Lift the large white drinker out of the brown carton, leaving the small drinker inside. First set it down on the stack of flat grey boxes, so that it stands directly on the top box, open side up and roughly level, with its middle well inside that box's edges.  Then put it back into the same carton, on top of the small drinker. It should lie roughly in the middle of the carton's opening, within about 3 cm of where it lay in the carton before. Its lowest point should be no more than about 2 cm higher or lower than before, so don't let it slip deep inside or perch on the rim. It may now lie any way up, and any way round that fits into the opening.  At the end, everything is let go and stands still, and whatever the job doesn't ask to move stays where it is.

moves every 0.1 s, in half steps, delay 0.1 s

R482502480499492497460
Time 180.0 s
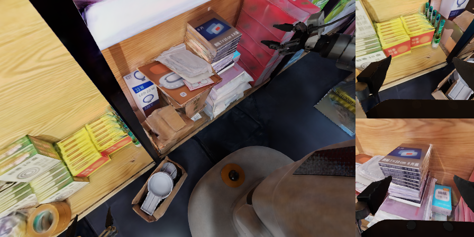C567 R576607376424527559561500579092e679615259 L438646235478558579597502526093e535601135

R464504459499484497460
R450506444499478495460e543456522
R449508441499476495460e551446531
R450510439500474493465
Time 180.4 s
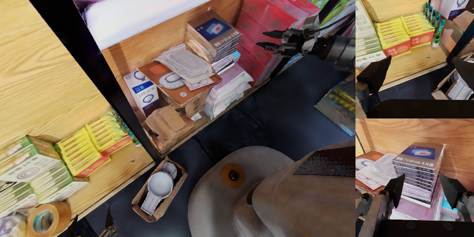C567 R569607368418529550552499586049e682612261 L438646235478558579597502526093e535601135

R470508461499484495476
R467504461498486496488
R457506451499480495500e533458541
R448504440500476496500e538448556
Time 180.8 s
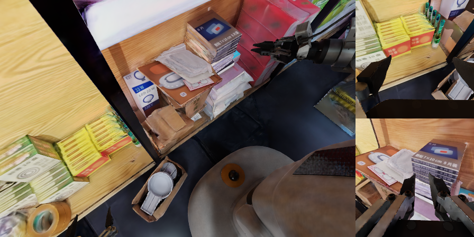C567 R562609359414532539540498591020e687606266 L438646235478558579597502526093e535601135

R468508460500484496500
R467508459498484496500
R458508449499480495500
R450508439499476495500e518458570
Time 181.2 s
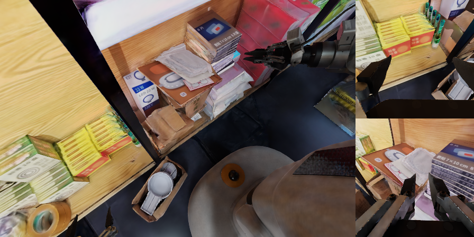C567 R553610349410535526526498596020e693598276 L438646235478558579597502526093e535601135

R467504461499484497500e518456555
R470512461499484495500
R460516450499480495500
R451516442499476495500
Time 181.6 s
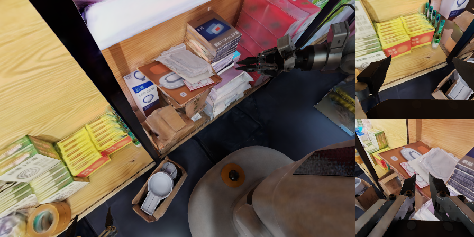C567 R545612339409538513513498599020e695592288 L438646235478558579597502526093e535601135

R470510465499484497500e502464562
R471512466500484496500e498454569
R464522455500480493500
R454522444499476495500
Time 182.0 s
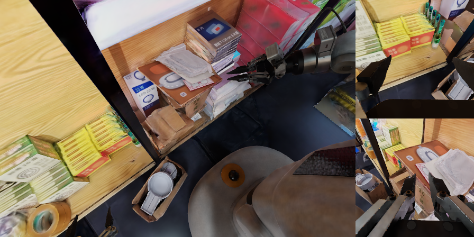C567 R539614332408540503502498600020e694586300 L438646235478558579597502526093e535601135

R473516467498486496500
R475520468499486495500
R463524457499480495500e464490571
R457528448501474494500e449534560
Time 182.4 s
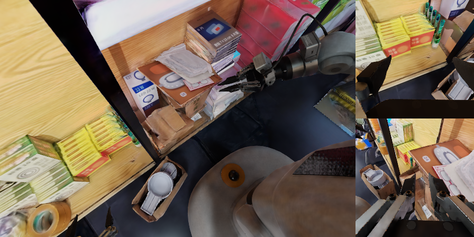C567 R531618321411543488487500599020e688583315 L438646235478558579597502526093e535601135

R472518469500484496500
R468516471501494498500
R463528461503496495500
R457528443502494497500
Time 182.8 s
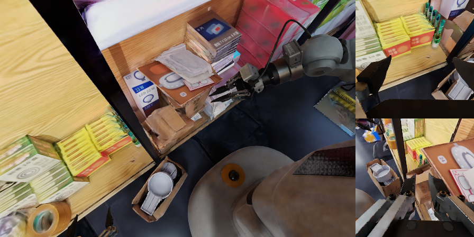C567 R525624314414548482479499598020e681591321 L438646235478558579597502526093e535601135

R470512461e470526519
R472518462501498498500e470520519
R468532460506500494500
R460534443503498495500
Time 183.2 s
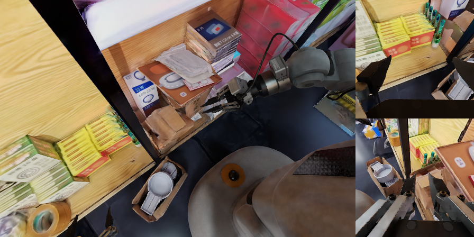C567 R518629307415550483478496598020e673600323 L438646235478558579597502526093e535601135

R473518460
R473522463501500498500e466518517
R469536462505502496500e455524520
R465546446504498493500
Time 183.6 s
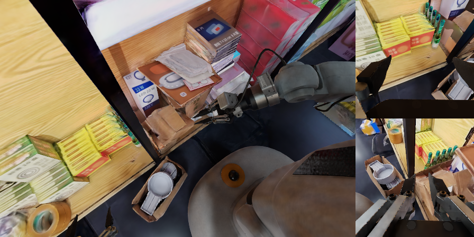C567 R512635299416552484479495598020e664608324 L438646235478558579597502526093e535601135

R476528467
R475530468502500497500
R471542466505500496500e450506533
R467552450504498493500
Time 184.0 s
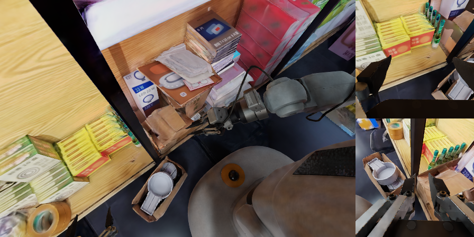C567 R506642292418555486478493597020e655613326 L438646235478558579597502526093e535601135

R478534470
R479536469504498498500
R473546467505500496500e447512514
R470556454504500493500e430512518
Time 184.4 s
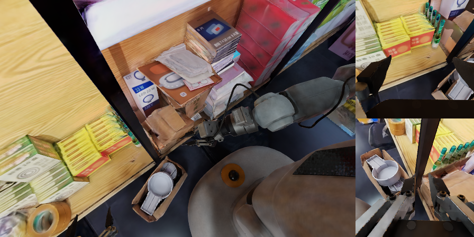C567 R502648286419557487478491597020e647615329 L438646235478558579597502526093e535601135

R479536473505500496500
R481538470503500495500
R473546467505500496500e445516502
R470554454503498495500e434520497
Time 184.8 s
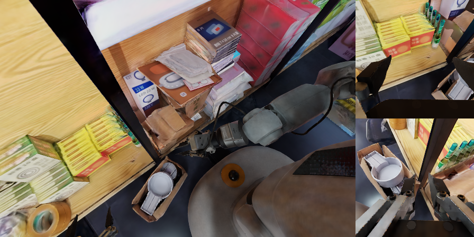C567 R497656279421560490479488597020e636618331 L438646235478558579597502526093e535601135

R481538474
R480536476505500496500
R478538475505502496500e446508500
R480540464503500495500e443502505
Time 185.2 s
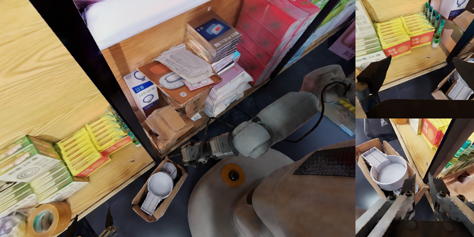C567 R492665272423563491479487597020e626621330 L438646235478558579597502526093e535601135

R482532480505498496500
R484526483
R492516493
R494514491e464482520
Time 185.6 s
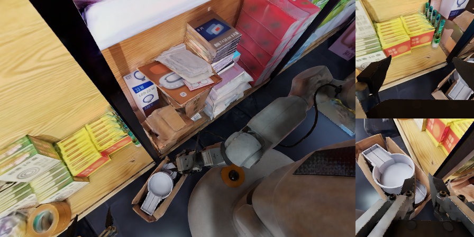C567 R489670268424564492477486596019e617622331 L438646235478558579597502526093e535601135

R492514490503502499500e457478525
R491512492
R494512491
R494512491501500498500e467482515
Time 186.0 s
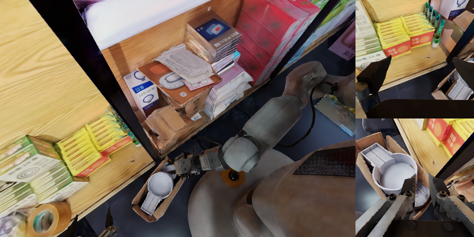C567 R487672267424564493478485596019e612619333 L438646235478558579597502526093e535601135

R494514491e458476519
R491508495
R497508498
Re490494505
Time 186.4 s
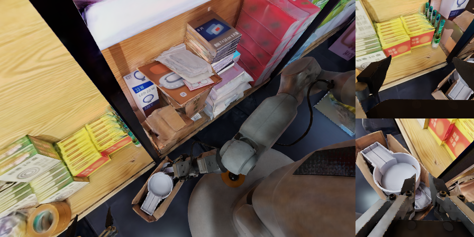C567 R487674265424565493478484596019e607617335 L438646235478558579597502526093e535601135

Re490492505
hold
hold
hold
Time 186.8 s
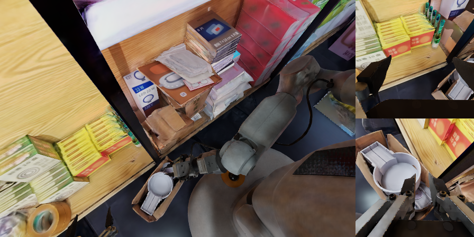C567 R486674265424565493478485596019e606617335 L438646235478558579597502526093e535601135

R487516499503504499500
R473530498502506501500
R471538494502508501500e463508484
R478536498502508501500e462502489
R480526497
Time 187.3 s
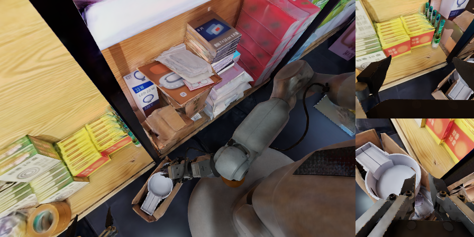C567 R482679264423564497483483597019e601619332 L438646235478558579597502526093e535601135

R485522502503504499500
R487518502
R490516497500504500500
R496510500
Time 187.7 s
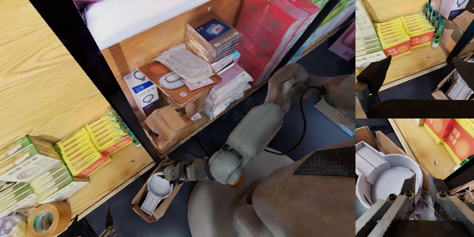C567 R478683264423564500485482597019e597619330 L438646235478558579597502526093e535601135

R496510500e485492502
R493510500499502502500e482492503
R489512503
R492512502502502501500
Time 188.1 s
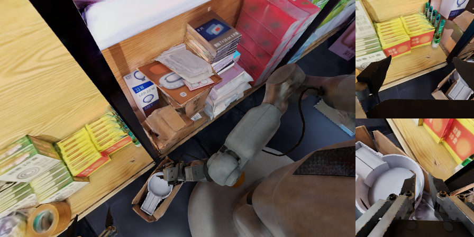C567 R477685264423564501487483598019e595619329 L438646235478558579597502526093e535601135

R495506501
R501504498
hold
hold
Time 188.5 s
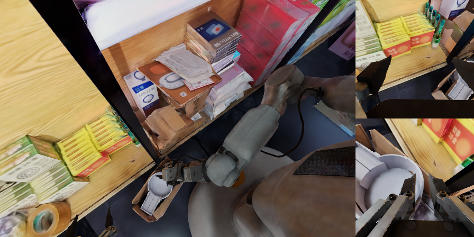C567 R476686264423563502488482598019e594620329 L438646235478558579597502526093e535601135

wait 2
R500502500501500498481
R500502500501500498481
R500500500500500500488
R501500503500500500493
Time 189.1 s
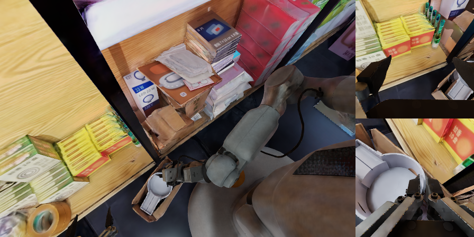C567 R476686264423563502488482598008e594620329 L438646235478558579597502526093e535601135

R501500503500500500493
R501500503500500500493
R501482503
R501464503
R496446500
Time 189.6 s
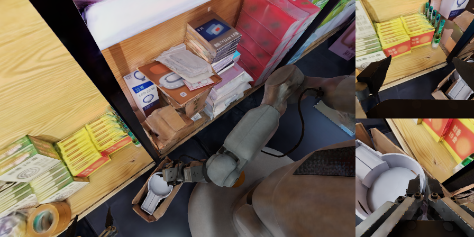C567 R477684265423564502488481597008e594619329 L438646235478558579597502526093e535601135

R496436495
R496442495
R495450497
R497470498e483482513
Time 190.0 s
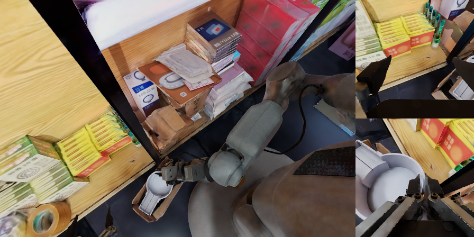C567 R477674264423564502487482598008e594617331 L438646235478558579597502526093e535601135

R497484498e484484511
R498492496
R497494493
R497494493
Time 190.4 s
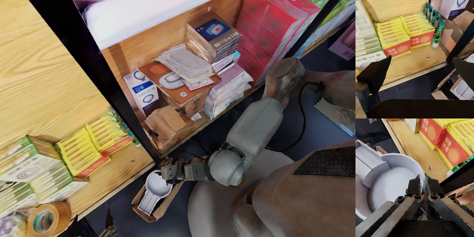C567 R477673265423564502488482598008e593616332 L438646235478558579597502526093e535601135

R497494493
R498496496
R498496499
hold
hold
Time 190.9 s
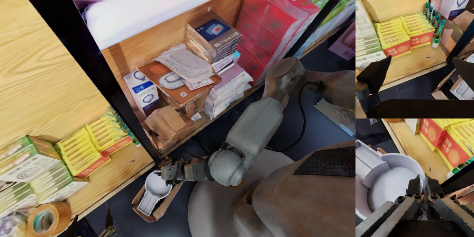C567 R476672265423563502488482598008e593614334 L438646235478558579597502526093e535601135

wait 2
R509476508496500500494
R518452516493498500493
R529420534489498503494
R537404539485498502494e548434567
R540396546484498504494e557420572
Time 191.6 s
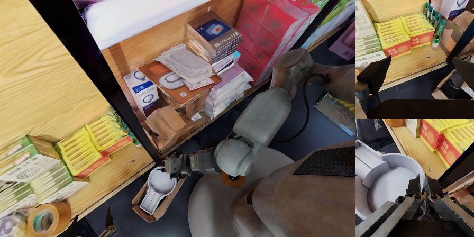C567 R482660269423564495486491599008e600608341 L438646235478558579597502526093e535601135

R539394547484496507494
R544400555488496504494
R544402559491496504494
R544406562495496504494e583402544
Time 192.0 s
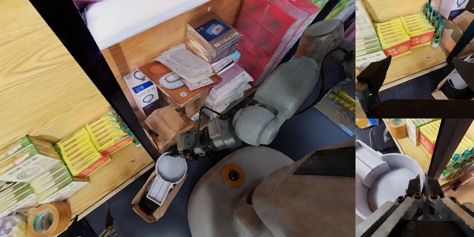C567 R491640279422561486483500599008e615592352 L438646235478558579597502526093e535601135

R547410566500496504494e588394537
R548414571502494504494
R549418574502494504494
R548424583502496504494
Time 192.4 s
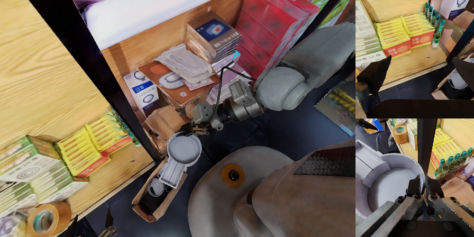C567 R500625289422560482479501598007e631576357 L438646235478558579597502526093e535601135

R551430585501496503494
R543446583e599434471
R534458575502500504494e579448471
R531468568502498501494
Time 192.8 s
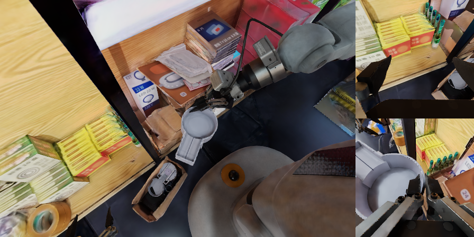C567 R510612304421558478474501597007e653563352 L438646235478558579597502526093e535601135

R521482550
R520484556502510501494
R529482560501514503494
R533478569501516503494
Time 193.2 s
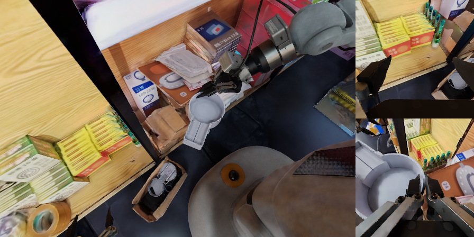C567 R515608315420558482478500598007e663559347 L438646235478558579597502526093e535601135

R521484543501510503494
R520488547501512503494
R527490559501516503494
R534488572501518503494
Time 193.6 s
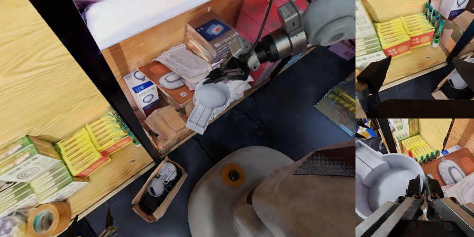C567 R520606325418556489487500599007e671557341 L438646235478558579597502526093e535601135

R522492548499512502494
R522494553501512503494
R527496563501516503494
R534498579501520503494
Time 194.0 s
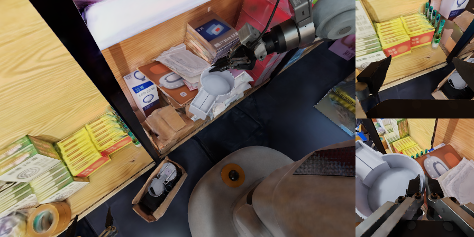C567 R525604335416555496495500600007e678557336 L438646235478558579597502526093e535601135

R523500551500512500494
R523502551500512500494
R528500562499516502494
R534500579501520503494
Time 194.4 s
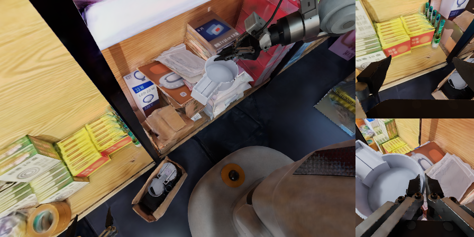C567 R529603346416554504505500600007e682556331 L438646235478558579597502526093e535601135

R524504552499512502494
R524504552500514500494
R530504563500518500494
R535504577499522502494
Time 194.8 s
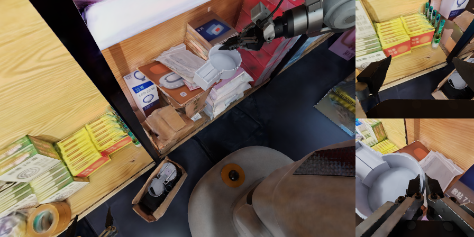C567 R533603355416553511513500599007e685556328 L438646235478558579597502526093e535601135

R524504550499514502494
R524506550499520497494
R528504562500528496494
R526500553502524497494
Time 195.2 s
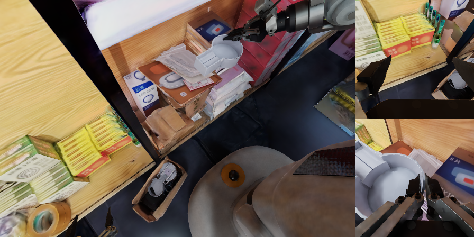C567 R539604369419553525530500595007e687555325 L438646235478558579597502526093e535601135

R524498552502526497494
R528502562500532496494
R520500545499522497494
R518500544501522498494
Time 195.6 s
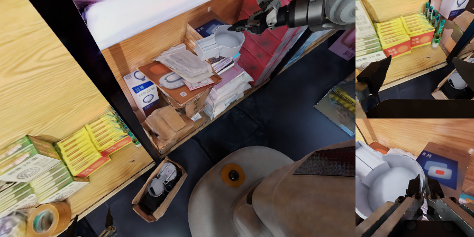C567 R544604379426555539546499589007e686555326 L438646235478558579597502526093e535601135

R526502565502532497494
R516500543502522497494
R515498544500522496494
R522500556500530496494
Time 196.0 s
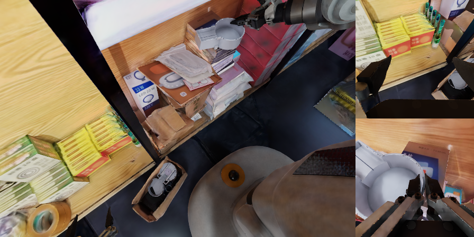C567 R547605387435556551560497580007e684556328 L438646235478558579597502526093e535601135

R515500544501522498494
R511504535501520498494
R514508539501522498494
R507510530501516498494
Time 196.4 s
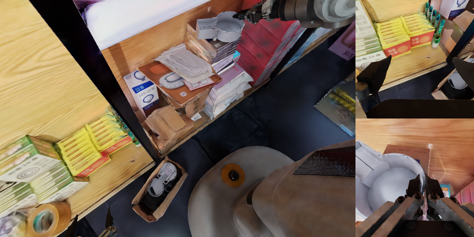C567 R550605396446557562573496568007e681556333 L438646235478558579597502526093e535601135

R507516523498508496494
R505516519496504495494
R506514520496502495494
R505508515
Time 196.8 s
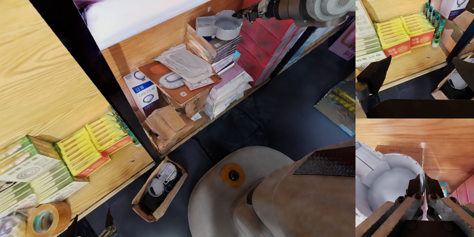C567 R551608400450560563576495565007e678557336 L438646235478558579597502526093e535601135

R503508514
R502510513498502499494
R502514513497502498494
R502516513
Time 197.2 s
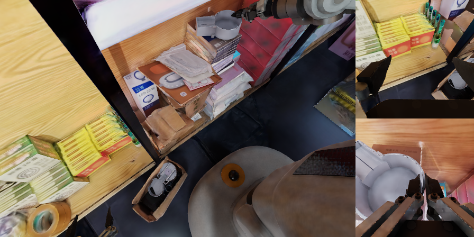C567 R551609402451561563577495564007e677557337 L438646235478558579597502526093e535601135

R503512511497502498494
R503508507
R504502505
R504500505
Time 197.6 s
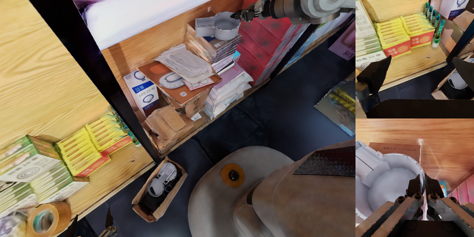C567 R551611403452562562577496564007e676557337 L438646235478558579597502526093e535601135

R504500505
R504500505
R503500502
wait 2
R502500501500500500520
R502500501500500500520
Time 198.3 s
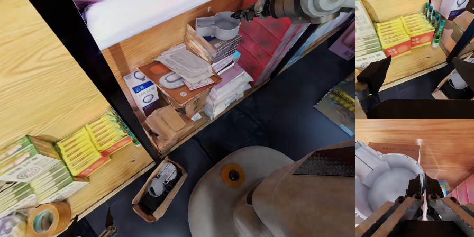C567 R551611403452562562577496564009e676557337 L438646235478558579597502526093e535601135

R500500500500500500517
R498500499500500500507
hold
hold
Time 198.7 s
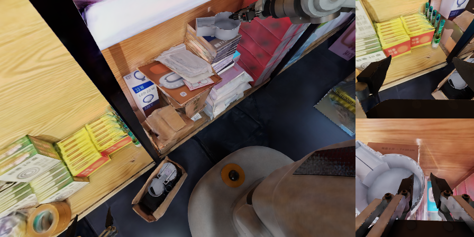C567 R551611404452562562577496564026e676557337 L438646235478558579597502526093e535601135

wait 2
R505488491503498502500
R513478482505498503500
R521468473506500506500
R521464469508500507500
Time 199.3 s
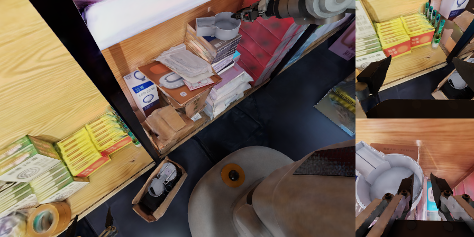C567 R553608401451560563577495564026e679556335 L438646235478558579597502526093e535601135

R520468470509500505500
R517476473507498504500
R508486484
R503494495
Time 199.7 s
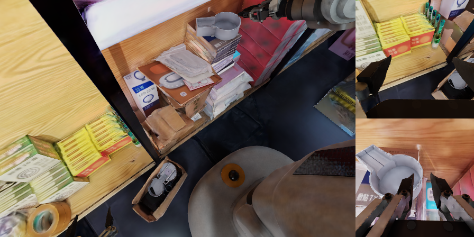C567 R557602396449555566577495564026e684556329 L438646235478558579597502526093e535601135

hold
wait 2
R493514512497502498500
R485524521495504497500
R484526523495504497500
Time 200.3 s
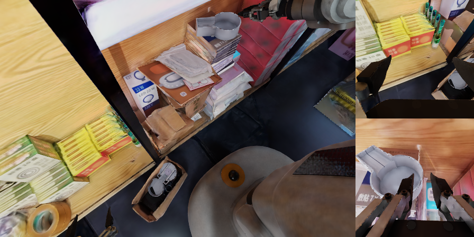C567 R555604398450556566577495563026e683556330 L438646235478558579597502526093e535601135

R489526519495504497500
R492524516
R493522512498502496500
R496518507
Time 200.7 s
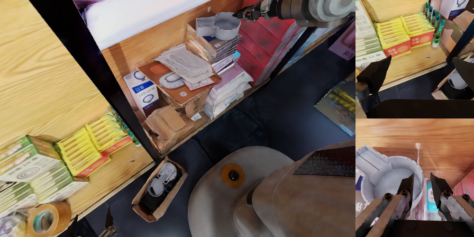C567 R553607401452558565578496562026e679556334 L438646235478558579597502526093e535601135

R496514507
R498516508497502498500
R495518509
R493518508497502498500
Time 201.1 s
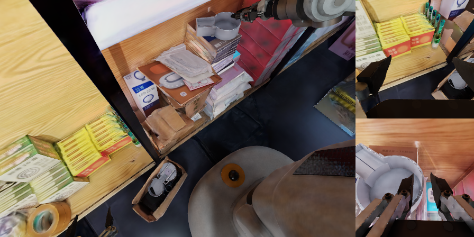C567 R552609403453560565579495561026e677557337 L438646235478558579597502526093e535601135

R497516505
R499510502
R502506501
R500504500
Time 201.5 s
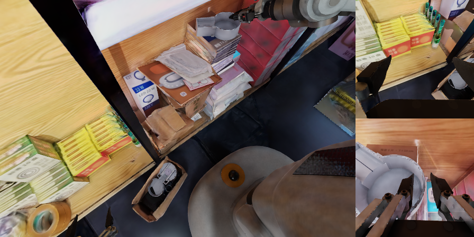C567 R552611404454560565579496561026e676557338 L438646235478558579597502526093e535601135

R500506500
R500504500
hold
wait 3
R500500500500500500474
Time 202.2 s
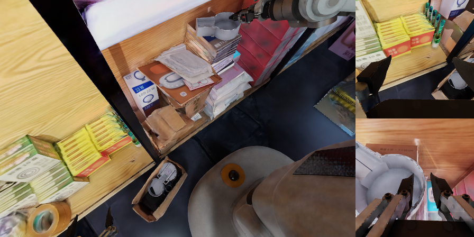C567 R552611403454561565579496561026e676557338 L438646235478558579597502526093e535601135

R500500500500500500474
R500500500500500500482
R500500500500500500494
R500500500500500500494
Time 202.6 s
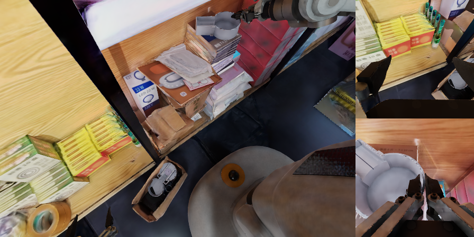C567 R552611404454561565579496561007e676557338 L438646235478558579597502526093e535601135

R500500500500500500494
R501490494
R503478488
R504470486
R502468489
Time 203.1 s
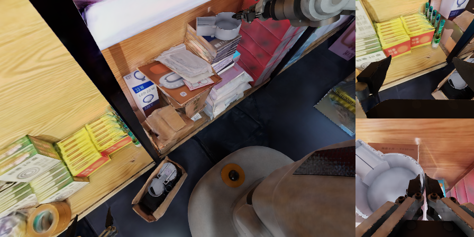C567 R552609402454561564579496561007e676557337 L438646235478558579597502526093e535601135

R501480494
R499488497
R502494501
R502494501
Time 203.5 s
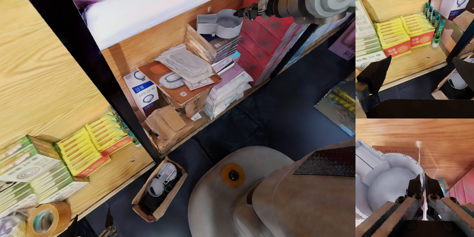C567 R553607401454561565579495561007e677557337 L438646235478558579597502526093e535601135

R502494501
R500496500
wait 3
R493498484499490502494
R486496468501482503494
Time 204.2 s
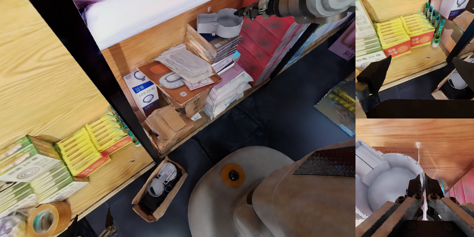C567 R552606400453561564578496562007e677556336 L438646235478558579597502526093e535601135

R481496451502472504494
R474498435501464505494
R475504429500462504494
R477504430500462504494
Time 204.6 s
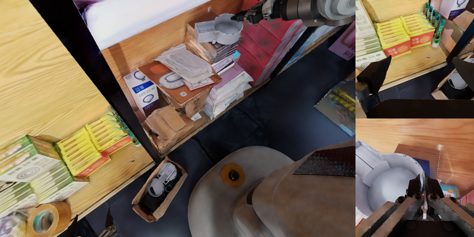C567 R546604388435557551560498580007e683556330 L438646235478558579597502526093e535601135

R488504458498478503494
R489506460499480502494
R477502442500468504494
R487504459498478503494
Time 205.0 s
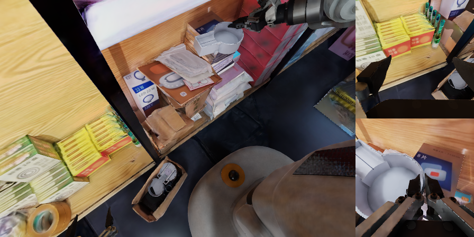C567 R543604378426555538545499589007e686555326 L438646235478558579597502526093e535601135

R487506464499480502494
R478504447500470504494
R475504433500468504494
R476506439499474502494
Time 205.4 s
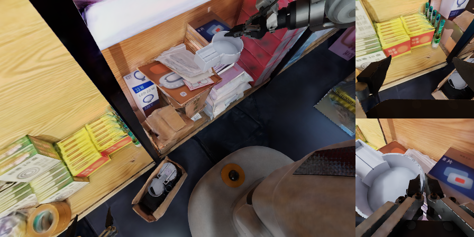C567 R538603366417552520523499597007e687555325 L438646235478558579597502526093e535601135

R477504449500480500494
R474504442498482499494
R472504434499484497494
R468502426499482497494
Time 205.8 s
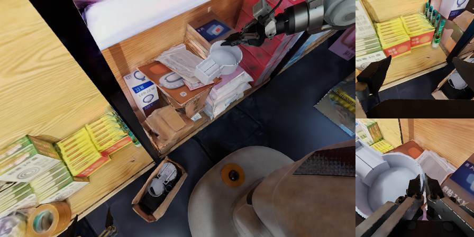C567 R534604357416553511512500599007e685556327 L438646235478558579597502526093e535601135

R476500448500488500494
R476500450501488498494
R473504441499486497494
R465502427499482497494
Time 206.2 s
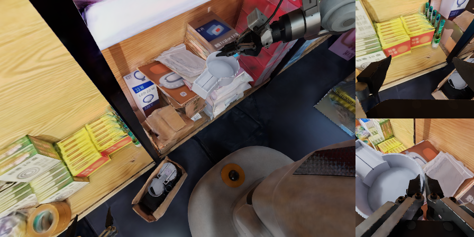C567 R528604343416554501502500600007e682556331 L438646235478558579597502526093e535601135

R476502450499488497494
R476502450501488498494e478516521
R472504443501486498494e471520529
R466508425498482499494
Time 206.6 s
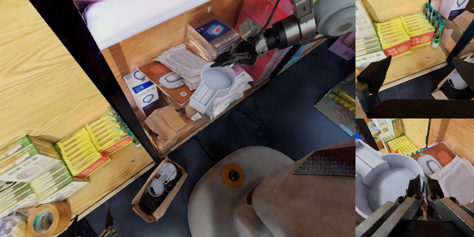C567 R524604335417555495494499600007e677558336 L438646235478558579597502526093e535601135

R477506449498488499494
R478512452499488497494
R472518443499484497494
R465520430499482497494
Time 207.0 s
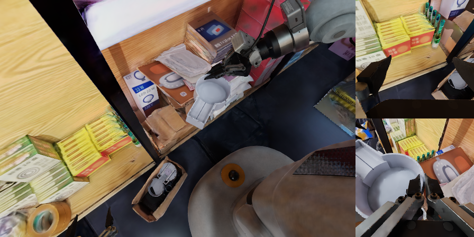C567 R518605324418556487484499599007e671560342 L438646235478558579597502526093e535601135

R480516453499488497494
R478520456499494497494
R472528446499496497494
R468532426498492496494e436508536
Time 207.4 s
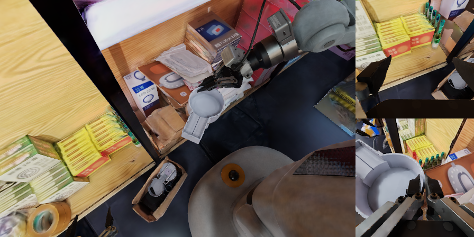C567 R512609313420557482477499597007e661563348 L438646235478558579597502526093e535601135

R480522448498494496494e454496526
R479524457498500499494
R471534455
R469544432499500497494
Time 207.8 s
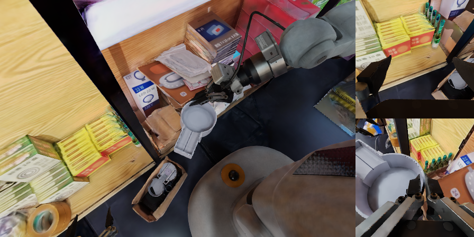C567 R507613305420558482477499597007e652564353 L438646235478558579597502526093e535601135

R480530453e440506522
R481532454497500498494e440502517
R474542458499504497494
R469552446
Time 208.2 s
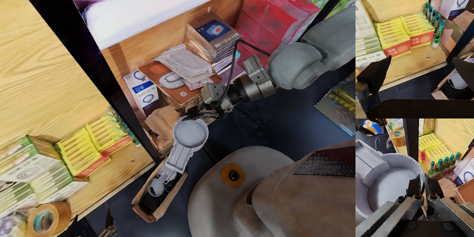C567 R502620296421558483479499598007e639567357 L438646235478558579597502526093e535601135

R479538461
R479540466499504497494
R472548462501506498494e425528504
R470558445498502496494e415534497
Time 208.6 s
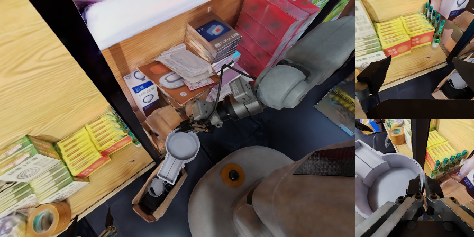C567 R497627289421559485481499598007e626574358 L438646235478558579597502526093e535601135

R482542468
R480542471499502497494
R473550467501504498494
R470562454502502497494
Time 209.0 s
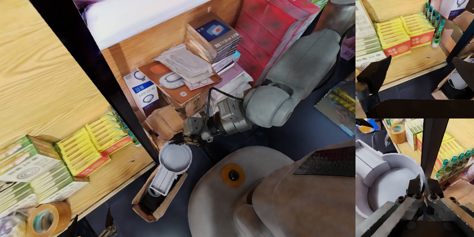C567 R491637281421560487483499599007e612580357 L438646235478558579597502526093e535601135

R479544469
R480546471502500497494
R474554473505502496494
R471566463506500494494
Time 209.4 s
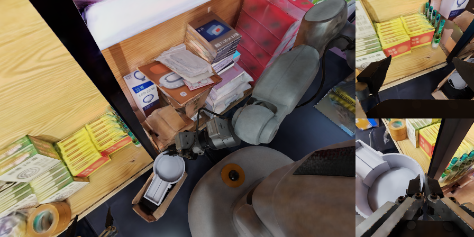C567 R486646274422562489484497599007e602587353 L438646235478558579597502526093e535601135

R480546476
R481550481505500496494
R476560478508502495494
R474570470506500494494
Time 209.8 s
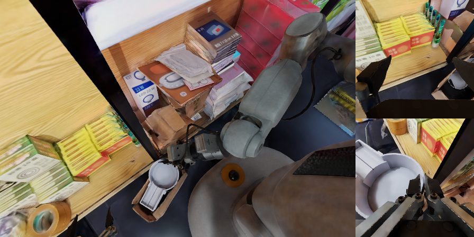C567 R482654271423564491484494599007e594592349 L438646235478558579597502526093e535601135

R482548480
R488544488504502498494
R489544487505502496494
R494546482505500496494
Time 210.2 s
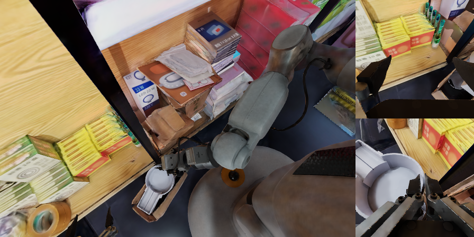C567 R478665266425566494484491598007e587598344 L438646235478558579597502526093e535601135

R495536490e494526480
R497524493e501522487
R500520493501500498494
R497518493
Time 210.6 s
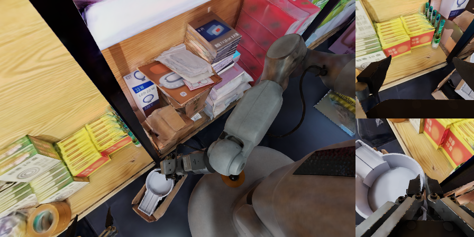C567 R477670266425567495484489598007e586602341 L438646235478558579597502526093e535601135

R500520493502500497494
R501520494
R500518493
R499520495
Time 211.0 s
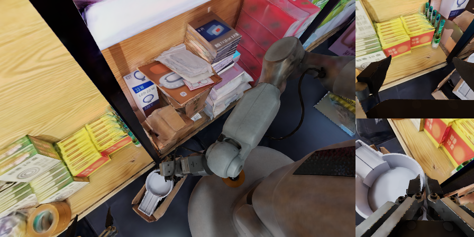C567 R477673265426567496484488598007e585603340 L438646235478558579597502526093e535601135

R500518493e503518488
R501510494e503516490
R502506497
hold
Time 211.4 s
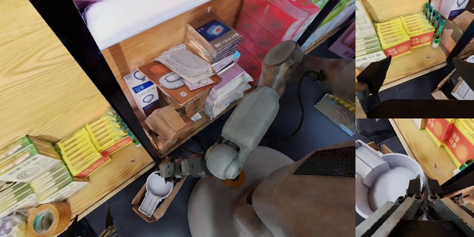C567 R477675264426568496484488598007e585605339 L438646235478558579597502526093e535601135

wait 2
R500508500503500499494
R501514498
R502514497
R500514496
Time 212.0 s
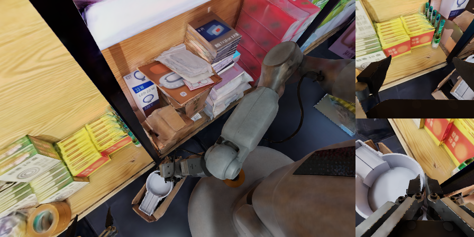C567 R477677265427568497484487598007e585605338 L438646235478558579597502526093e535601135

R500514496
R500512496
R501512494e508516491
R501514494e509518489
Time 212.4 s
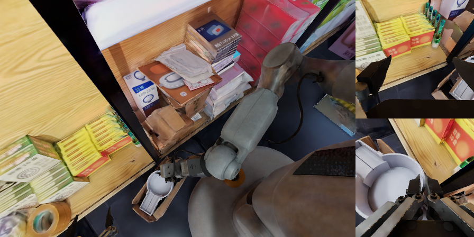C567 R477679264426567497484487598007e585606337 L438646235478558579597502526093e535601135

R502514497
R501514503
R500514500
R501514498
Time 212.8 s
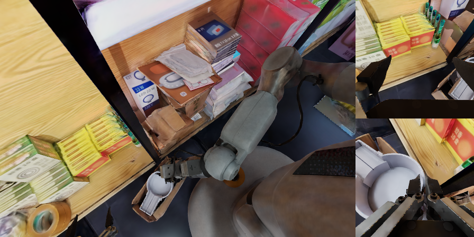C567 R477681264426568497484487598007e586608337 L438646235478558579597502526093e535601135

R502514497
R500514496
R501512494e506516490
R500512496e509518489
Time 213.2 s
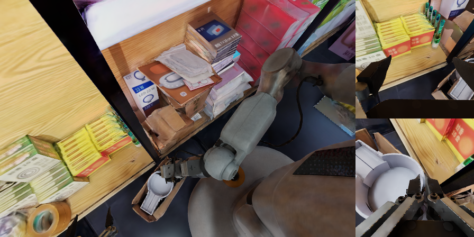C567 R477683264426568497484487598007e587609336 L438646235478558579597502526093e535601135

R502516497
R502514501
R500514500
R501514498
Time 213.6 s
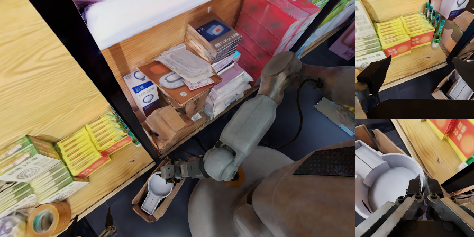C567 R477685264426568497484487598007e588611335 L438646235478558579597502526093e535601135

R502514497
R502508497e505510491
R502506497e504510493
R504506498
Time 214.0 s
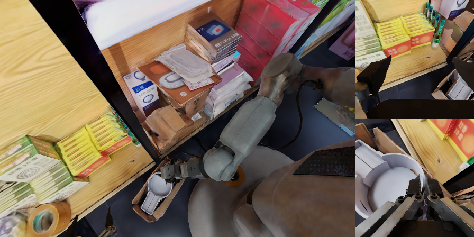C567 R476686264426567497484487598007e588612334 L438646235478558579597502526093e535601135

R504506500
R504506500
R503506499
R502504501
R502504501
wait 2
R502502501501500498514
R502502501501500498511
R498498499500500500509
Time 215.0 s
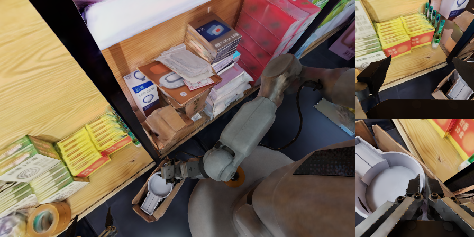C567 R477688264427568497484487598011e589613334 L438646235478558579597502526093e535601135

R497494498
R497494498
R497494498
R497494498
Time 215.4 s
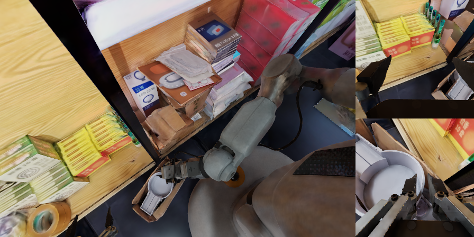C567 R477688264427568497484487598017e589612334 L438646235478558579597502526093e535601135

R507480497
R514466497
R521448504496500500500
R522438511491502499500
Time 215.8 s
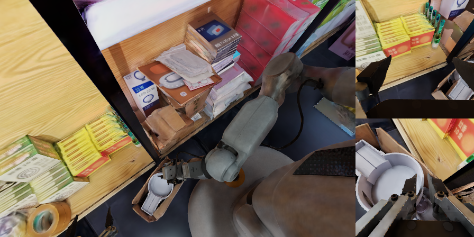C567 R480682264427569496484489598017e591611336 L438646235478558579597502526093e535601135

R521426520487502499500
R523422521484502500500
R516436519487502502500
R512454512490500501500
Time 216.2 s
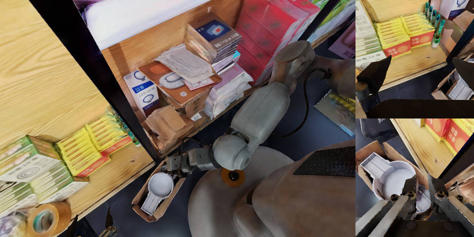C567 R484669268427568491486498599017e597606342 L438646235478558579597502526093e535601135

R507478504
R501490505e497486510
Re492488505
hold
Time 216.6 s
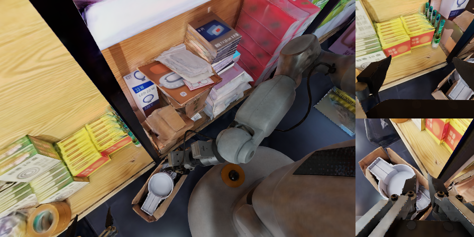C567 R485666268427568489485500599017e599604344 L438646235478558579597502526093e535601135

hold
hold
hold
hold
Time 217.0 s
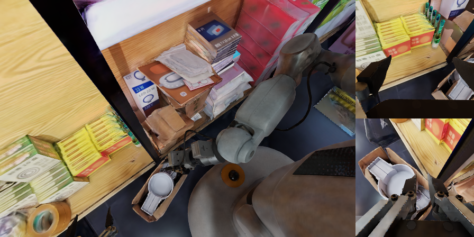C567 R485666268428568489485500599017e599604344 L438646235478558579597502526093e535601135

hold
hold
hold
hold
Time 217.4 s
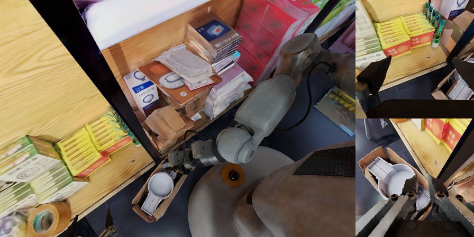C567 R485666268428568489485500599017e599603344 L438646235478558579597502526093e535601135

hold
hold
hold
hold
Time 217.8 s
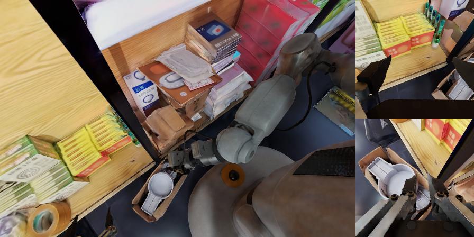C567 R485666268428568489485500599017e599603344 L438646235478558579597502526093e535601135

done
